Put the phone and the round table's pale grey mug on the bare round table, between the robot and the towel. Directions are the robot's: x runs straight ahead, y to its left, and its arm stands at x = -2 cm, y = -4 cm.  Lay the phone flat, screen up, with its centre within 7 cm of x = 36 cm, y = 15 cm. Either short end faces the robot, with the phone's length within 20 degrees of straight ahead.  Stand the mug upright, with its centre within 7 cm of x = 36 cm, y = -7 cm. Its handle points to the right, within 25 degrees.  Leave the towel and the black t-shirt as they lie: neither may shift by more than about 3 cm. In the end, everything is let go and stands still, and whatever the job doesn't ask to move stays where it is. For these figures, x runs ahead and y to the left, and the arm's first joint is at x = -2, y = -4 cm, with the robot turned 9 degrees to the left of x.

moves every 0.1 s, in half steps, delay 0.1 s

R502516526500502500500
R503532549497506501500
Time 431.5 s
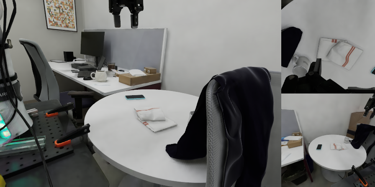C519 R487490380507599513434495575088e376407320

R505548573497508501500
R504542564497508501500
R505548567499508502500
R508548572499510502500
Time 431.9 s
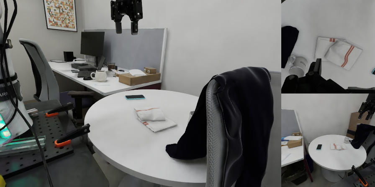C519 R487496389507599511436496577088e381405324

R507552580499510502500
R506540565499508502500
R507542570499508502500
R510542573499510502500
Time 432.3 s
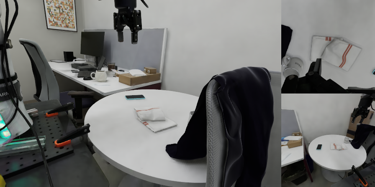C519 R487504399507599509439497579088e388402330

R512546584499512502500
R510536571499510502500
R514538574499510502500
R514542578499510502500
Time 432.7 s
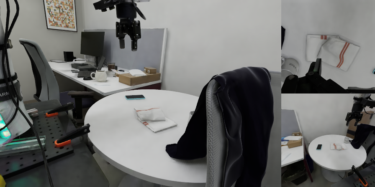C519 R488510407507599508442497581088e395400336

R514546587499512504500
R510538573501510504500
R513540576501510504500
R514544578501510503500
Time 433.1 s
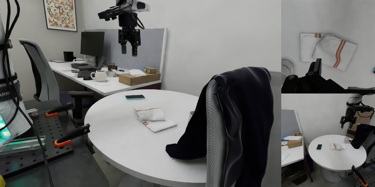C519 R488516417506600507445497583088e402399343

R513548588499510502500
R510538573499508502500
R511542575499508504500
R514544578499510502500
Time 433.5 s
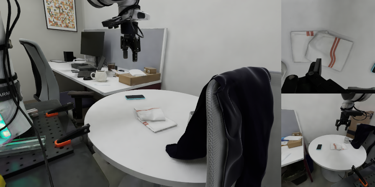C519 R489522427505600506447497585088e410400351

R516548587499512502500
R514540572497510501500
R514544574497508501500
R517546575496508501500
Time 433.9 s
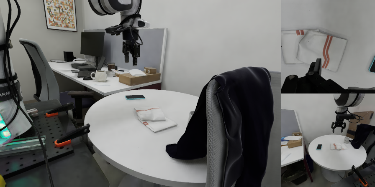C519 R489528437504600506451497587088e417402359

R517550583498510499500
R516540568498508499500
R516544573498508499500
R517546577496508499500
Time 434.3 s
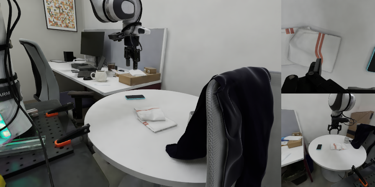C519 R490535446503600505454497589088e424406367

R516550585496510499500
R514542572498508499500
R514546574497508501500
R517548577497508501500
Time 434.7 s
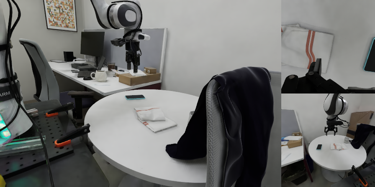C519 R490541456502600504457498590088e430411375

R519552584497510501500
R516542568496508501500
R513546570496508501500
R514548572496508501500
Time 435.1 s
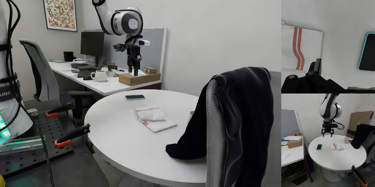C519 R491548466502600504461497592088e434417383

R514550580494510500500
R513540563494508500500
R514544566493508502500
R516546568493510502500
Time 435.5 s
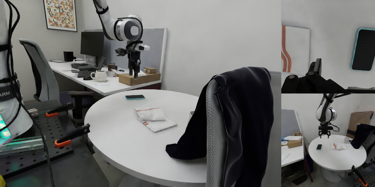C519 R491554476501600504464497593088e438425390

R519552576493510502500
R515542562494508500500
R515550564494508500500
R514554566494508500500
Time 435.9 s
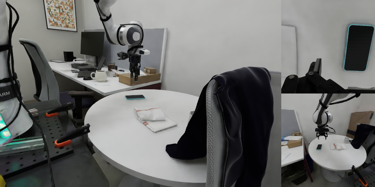C519 R492561486500600503467497594088e441433397

R516556568494508500500
R515548557494506500500
R514550547494504500500
R514546534494504498500
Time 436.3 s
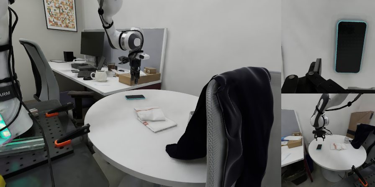C519 R493568494499600502469498595088e443442403

R514542528494504498500
R512538521494504498500
R509530518
R508524513
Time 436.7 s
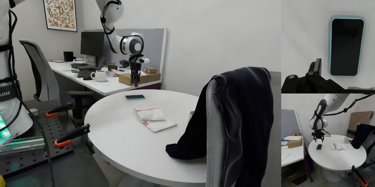C519 R494574497499600502470498595088e444449406

R507520511
R508518509
R506518508
R506518506
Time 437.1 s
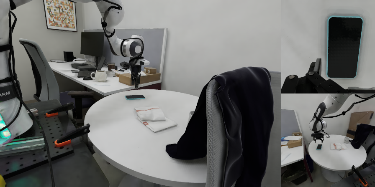C519 R494577499499600502470498595088e444452408

R505512504
R506508502
R504502499
R505500497
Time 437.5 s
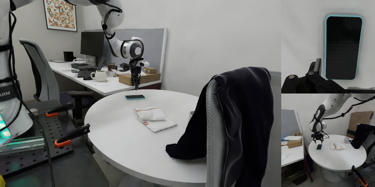C519 R494579500499600502470498595088e444454408

R505498497
R503498497
hold
hold
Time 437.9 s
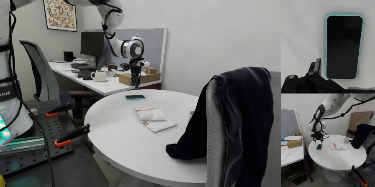C519 R494578500499600500471500596088e444455409

hold
hold
hold
hold
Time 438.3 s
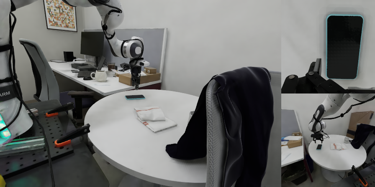C519 R495579500500600499471501596088e444456409

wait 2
R503526499
R505548497
R505562497
R508566502503498499500
R508548507
R509538511505498497500
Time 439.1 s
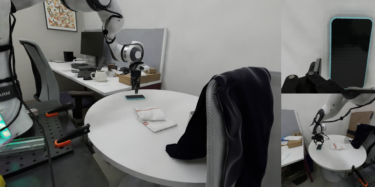C519 R494587498499600497471503596088e444460410

R508528513506498500500
R508524513506498500500
R507524511506498500500
R507524511506498500500
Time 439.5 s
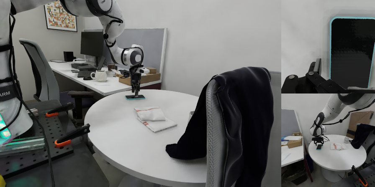C519 R495591498499600497471502596088e445464411

R505524510506498500500
R505524510507498498500
R505520510505498497500
R506514508
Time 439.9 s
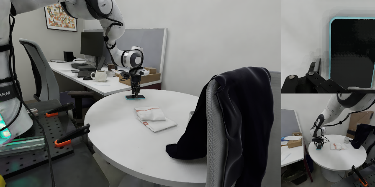C519 R495594498499600498471502596088e445466411

R506508508
R506504508
R505502510
R506502508
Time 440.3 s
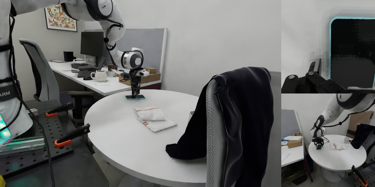C519 R495595499500600498471502596088e445467412

R504502508
R503504503
R499502502
hold
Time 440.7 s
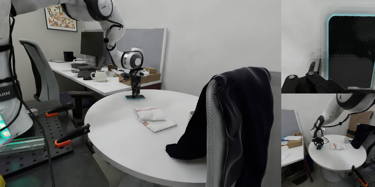C519 R496595500501600499471501596088e445467412

hold
hold
hold
R501498498501500503460
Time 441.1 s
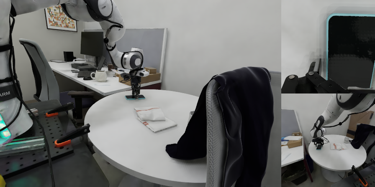C519 R496595500501600499470501595088e445468412

R501498498501500503460
R500498500501500503460
R498498499501500503460
R498498499501500503460
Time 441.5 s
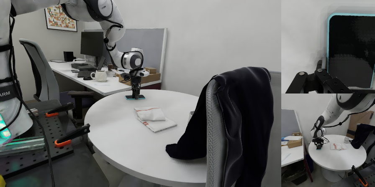C519 R496595499501600499470501595071e445468412

R498500499501500503460
R498500499501500503460
hold
hold
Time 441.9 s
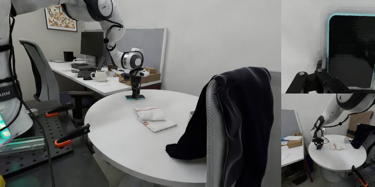C519 R496595499500600500470501595071e445467412

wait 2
R498474499
R498448499
R492412487
R482380473
R477396467
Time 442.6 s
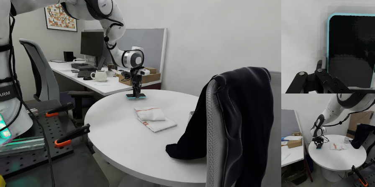C519 R497587500501600502469499595071e445462410

R473422466
R473454468494502504490
R474478470494502504490
R478488476494502504490
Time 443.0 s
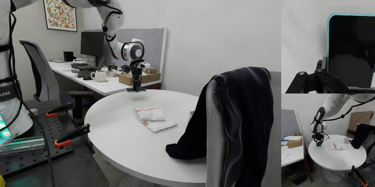C519 R496581499501600501469499595071e444455409

R483488482
R489488488
R496490494
R499494497
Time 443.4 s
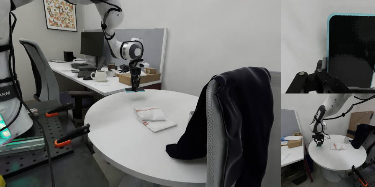C519 R494580496499600499469500595071e444453408

hold
R501502503
R503504503
R503504505
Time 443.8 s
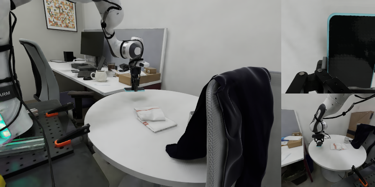C519 R494579496499600499470500595071e443452408

R503504505
R503504505
R503504505
R503504503
R503504503
R489504477501496498490
R476502450501494498490
R464500425501492498490
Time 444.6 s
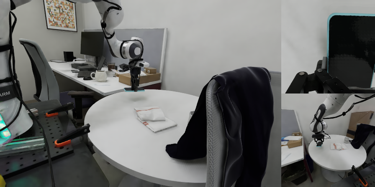C519 R492581494499600499470501595071e443450407

R457492408503490499490
R454482397503486499490
R451476391503486497490
R461474414501486496490
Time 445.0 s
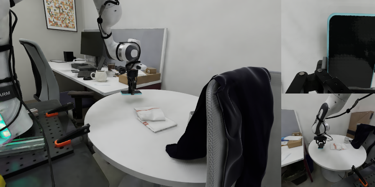C519 R486582482498600499468501595071e442443404

R459474413501486496490
R457476412503486497490
R456478403503486497490
R467478422503488497490
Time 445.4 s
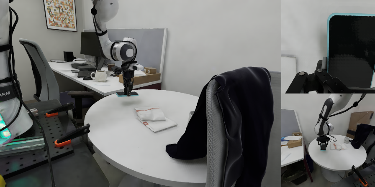C519 R481582473498600498465501594071e440436400

R465478419503486497490
R464476419504486495490
R458476409506484496490
R467476426503488497490
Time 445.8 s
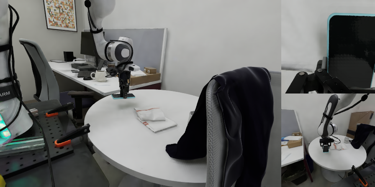C519 R476581462498600498462501592071e439430396

R467476422503488497490
R467474422506486496490
R463476414506484496490
R471476429506486496490
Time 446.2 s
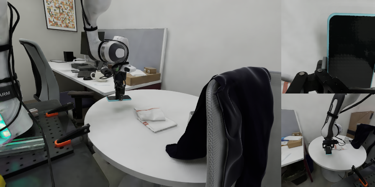C519 R470581450498600498458501591071e437425392

R469480427503488497490
R468484424506486496490
R465490415506486496490
R476490433506488496490
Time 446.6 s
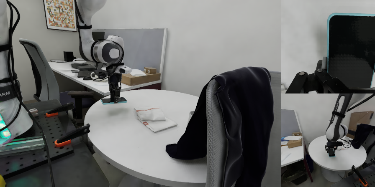C519 R465582441498600498456501590071e436422389

R481508441504488495490
R489522456504490495490
R491532463506490496490
R492536472506490496490
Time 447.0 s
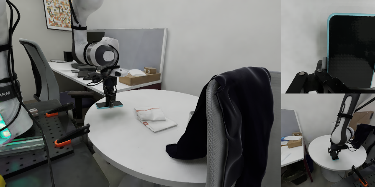C519 R461585433498600498454501589071e436422388

R497540484504492495490
R504538495504492495490
R508534502504492495490
R510528508504492495490
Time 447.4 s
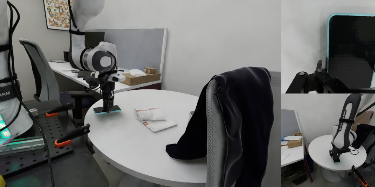C519 R459590429498600498453501588071e437424391

R514524509504494495490
R515524511504494495490
R515524511504494495490
R515524511504494495490
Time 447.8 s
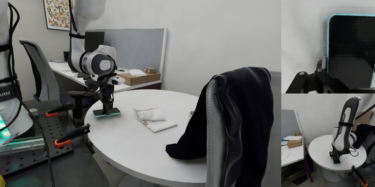C519 R459593429498600498453501588071e438427393

R513518511504494495490
R513512511504494495490
R515506513504494495490
R515504513504494495490
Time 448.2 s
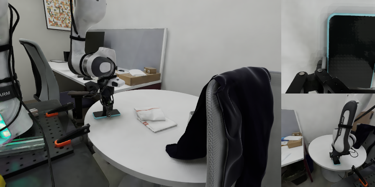C519 R459595429498600498453501588071e439429394

R515504513504494495490
R511504510503494497490
R507504504
R504502501
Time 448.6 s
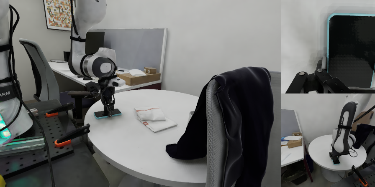C519 R460595430500600499452501588071e439429395

hold
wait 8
R504502501503498499517
R504502501503498499517
R504502501503498499517
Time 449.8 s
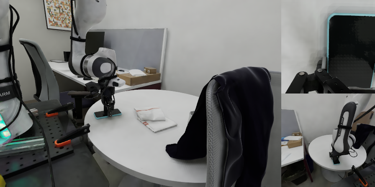C519 R461595431500600500451500587076e439429395

R503502499500498500512
R499502496
R497502497
hold
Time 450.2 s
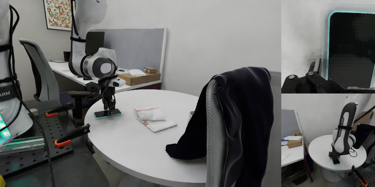C519 R461595431500600500451500587088e438428394

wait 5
R503456499
R505412497
R533378490
R557356481
R576372468
R581400457
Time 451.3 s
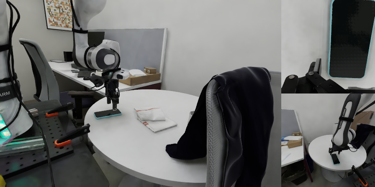C519 R469581432501600500450501587088e437421386

R578430456
R546458469
R547468478501500504493
R553468486501502504493
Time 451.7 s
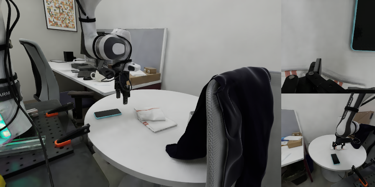C519 R481574426501600500450501587087e438416377

R570464485501502503495
R556468489
R559466488501502503490
R561464486501502504490
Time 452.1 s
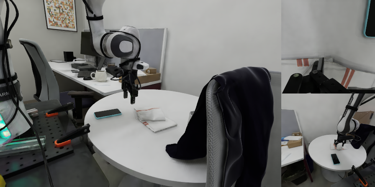C519 R491571423502600500451501587081e441416374

R573462484501500504490
R556468489
R561468488501502503491
R562470491501502503491
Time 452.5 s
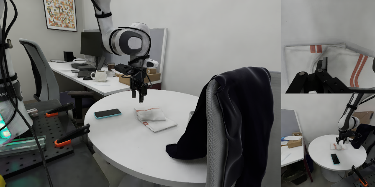C519 R503567420502600499450501587067e443416371

R573468488501502504490
R555474493
R562478491503502505490
R566482490503502503490
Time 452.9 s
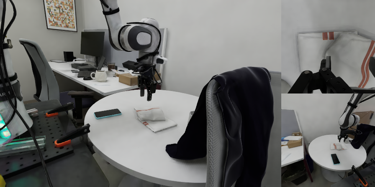C519 R512563418502600499451502587062e444416369

R579482490503502505490
R561488493
R568490493501500504493
R571492494501500503493
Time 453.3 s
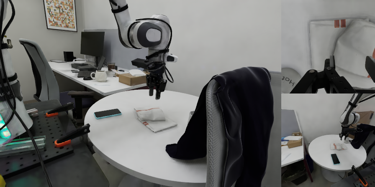C519 R522560415501600499451502587050e447418368

R583490491503500503495
R565494494
R570496491
R575498491
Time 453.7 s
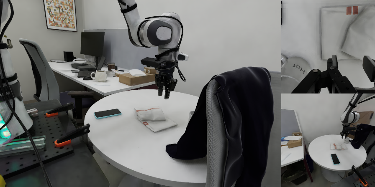C519 R533558413502600499450502587045e451420367

R587498491
R567500495
R573504496
R575506495
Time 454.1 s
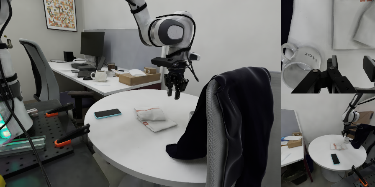C519 R544557410502600499450502587045e456424367

R583506496
R570506498
R564508498
R554510501
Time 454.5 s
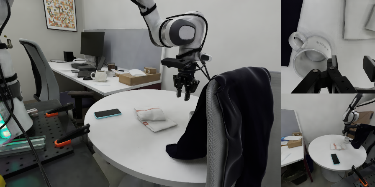C519 R554557407502600499451502587045e460429367

R548508501
R543508504
R537506504
R530506506
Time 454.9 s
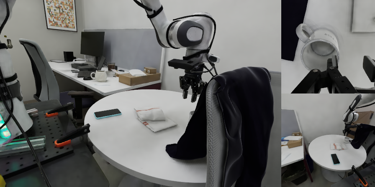C519 R560557406502600498450502587045e464433367

R525504506
R523504506
R522504505
R522504505
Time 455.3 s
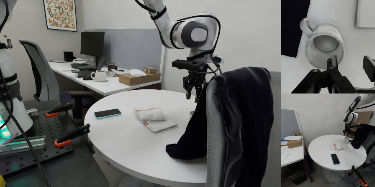C519 R564558406502600498450502587045e466435367

R515504505
R508504507
R504504508
R502502507
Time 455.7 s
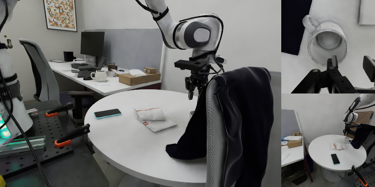C519 R566558405502600498450502587045e467437367

R499502508
R499502508
R500502506
hold
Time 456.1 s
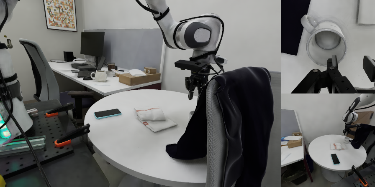C519 R566558406500600500451500587045e467437367

hold
hold
hold
hold
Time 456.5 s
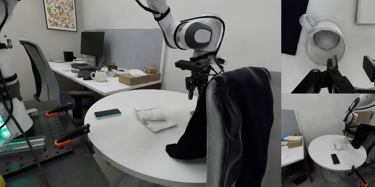C519 R566558406500600500451500587045e468438367

hold
R499530497
R501554498
R501572498
R506560500
R510554503
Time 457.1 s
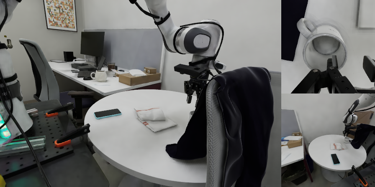C519 R564566406498600500451499587045e469441367

R513544504
R513538504
R513534504
R511530504
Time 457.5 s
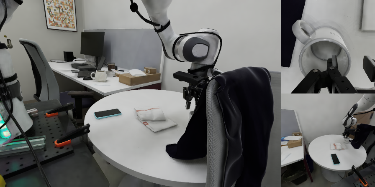C519 R564572405498600500451499587045e471445368

R511526504
R511524504
R511522506
R509522505
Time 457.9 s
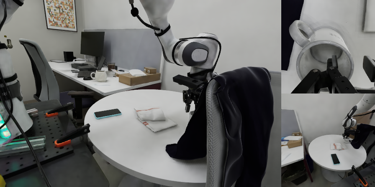C519 R565576405498600500451499587045e472447369

R509518505
R509512505
R509506505
R509502505
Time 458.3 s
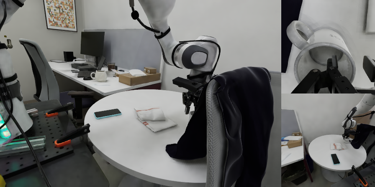C519 R565577405498600500451499587045e473448369

R509502505
R506502502
R502502501
R500502500
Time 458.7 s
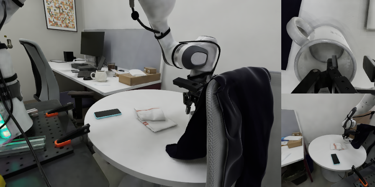C519 R566577406500600500451499587045e473449369

hold
hold
hold
hold
R496500499497502501460
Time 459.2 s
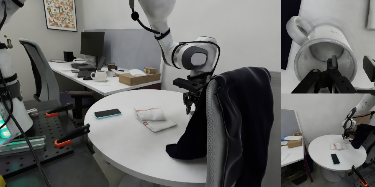C519 R566578406500600500451500587045e473449369

R496500499497502501460
R498500499499502502460
R498500499499502502467
R498500499499502502476
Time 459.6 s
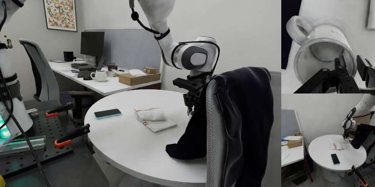C519 R566578406500600500451500587016e473449369

R498500499499502502484
R496500499499502502491
R498500499499502502491
R498500499499502502491
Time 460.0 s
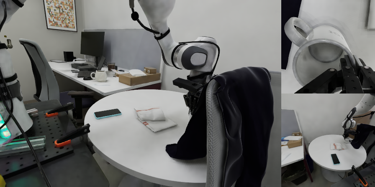C519 R566578406500600500451500587008e473449369

hold
hold
hold
hold
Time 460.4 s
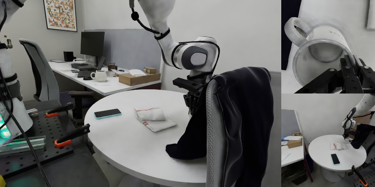C519 R566578406500600500451500587008e473449369

R500466500
R500432500
R488390498
R477352494
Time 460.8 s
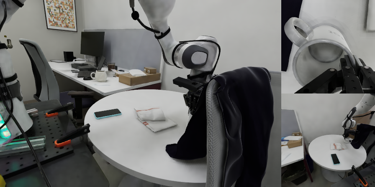C519 R566575406498600499452500587008e471446369

R475370494
R471404493
R472446495
R476474496
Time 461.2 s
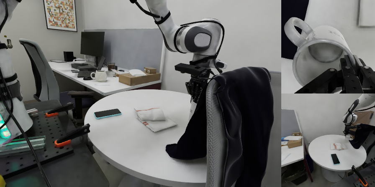C519 R564560405499600499452500588008e467438367

R482488498
R492492499
R499494502
R504496501
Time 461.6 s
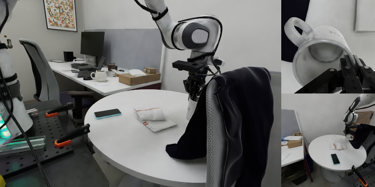C519 R562559405498600499452500587008e466436367

R506498502
R506500502
R506500502
R504500501
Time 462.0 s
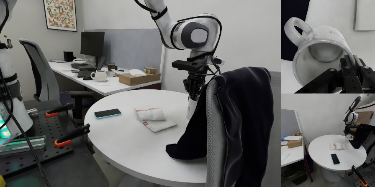C519 R562559405500600500451500587008e464434367

R504500501
R504500501
R504500501
R504500501
R504500501
R504500501
R504500501
R504502501
R475502494500492500492
R443502488500482500492
R416502481500474500492
R394498471500470500492
R383492466500468500492
R378488460498468499492
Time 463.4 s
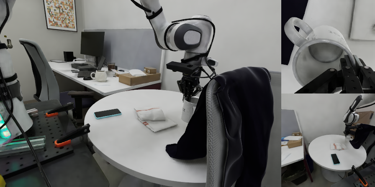C519 R552560404499600501442499581008e462430365

R404486464498474499492
R404486464499474497492
R404486466499472497492
R394490463499468497492
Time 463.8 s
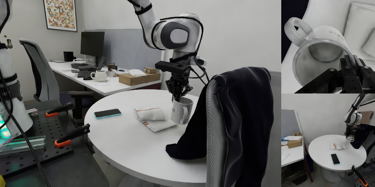C519 R540560401499600501433498574008e455422363

R414490468497474497492
R412488467497474497492
R409486468499472497492
R399486467499468497492
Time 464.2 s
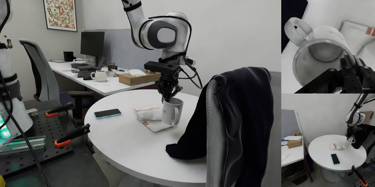C519 R526560398498600500424498565008e449417361

R420486469499474497492
R416484468499474496492
R414484468499472496492
R404486466499468496492
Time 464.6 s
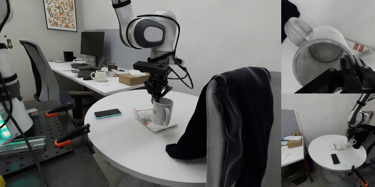C519 R517560396498600501418498557008e444413359

R421486470499474496492
R419484471499474496492
R417482471499472496492
R407484468499468496492
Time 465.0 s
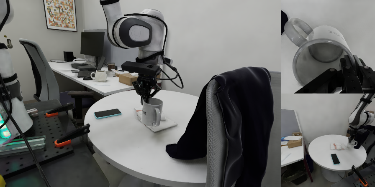C519 R505560393498600500412498548008e438409357

R427484472499474496492
R423490473499474496492
R421498472499472496492
R411504471500468494492
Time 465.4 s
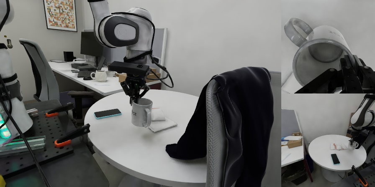C519 R493561390498600500407498537008e433406356

R432502476500474494492
R446520480499476496492
R463532484499478496492
R470542488501478496492
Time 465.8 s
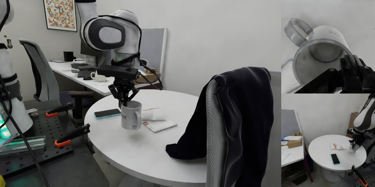C519 R484564388498600499404499527008e431406356

R476546490501482496492
R485548495501488498492
R494544500501492498492
R499540504
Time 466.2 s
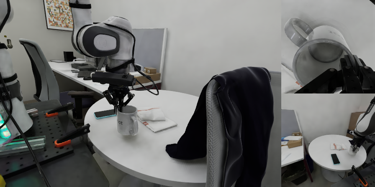C519 R480570386499600499402499520008e435408357

R502534507
R506528506
R508526507
R510524508
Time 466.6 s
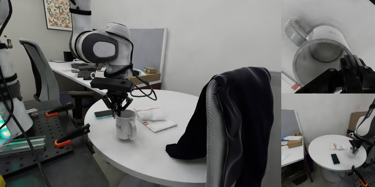C519 R479574385499600500402499520008e439410359

R510526508
R508520507
R508514507
R508510507
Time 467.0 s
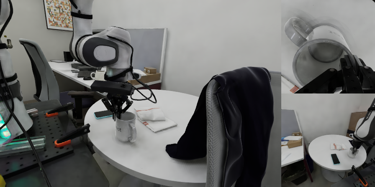C519 R479577385499600500402499520008e442412360

R508506507
R508504507
R508504507
R506504506
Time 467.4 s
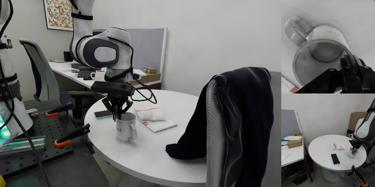C519 R480577386499600500402499519008e442412361

R505504504
hold
hold
hold
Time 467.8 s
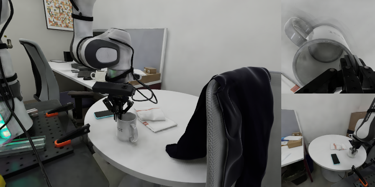C519 R481578386500600500402500519008e443413362

hold
hold
R498498499500500500537
R498498499500500500537
R498498499500500500536
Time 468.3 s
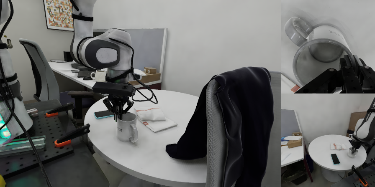C519 R481578387500600500402500519018e443413362

R496500499500500500527
R496500499500500500519
R497500497500500500510
R495500496
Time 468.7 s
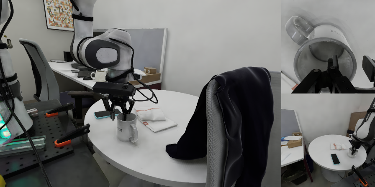C519 R481577387500600500402500519045e443413362

R495500496
R494500498
R494500498
R496500499
hold
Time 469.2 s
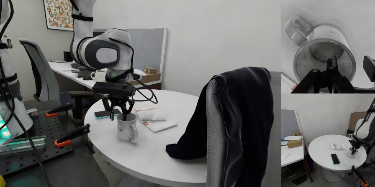C519 R481578386500600500402500519045e443413362

hold
hold
R500458500
R500418500
R499382497
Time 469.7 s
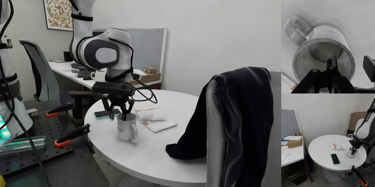C519 R481576388500600501402500519045e439411360

R499358491
R497386484
R491424482
R487462483
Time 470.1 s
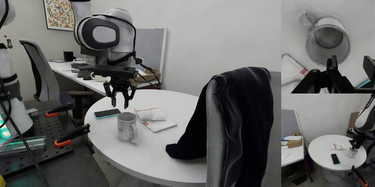C519 R482560388502600501402502521045e426404354

R485486487499496504500
R492496491
hold
R503500503
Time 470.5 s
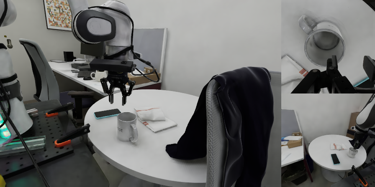C519 R480558386500600500402500519045e420402353

R504500506
R504500506
R504500506
R505500504
R505500504
R505500504
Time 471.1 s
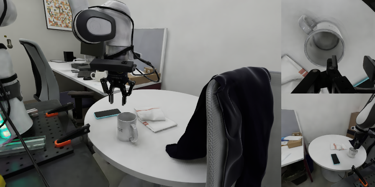C519 R480558386500600500402500519045e420402353

R503500503
hold
hold
hold
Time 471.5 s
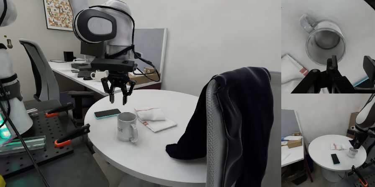C519 R481558386500600500402500519045e420402353

hold
hold
hold
hold
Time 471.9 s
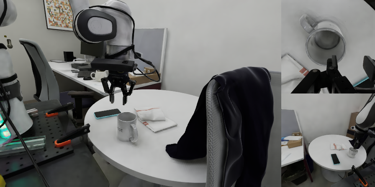C519 R481558386500600500402500519045e420402353

hold
hold
hold
hold
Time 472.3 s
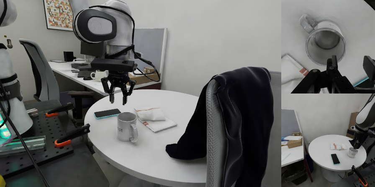C519 R481558386500600500402500519045e420402353

hold
hold
hold
hold
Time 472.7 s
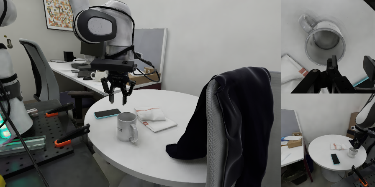C519 R480558386500600500402500519045e420402353

done
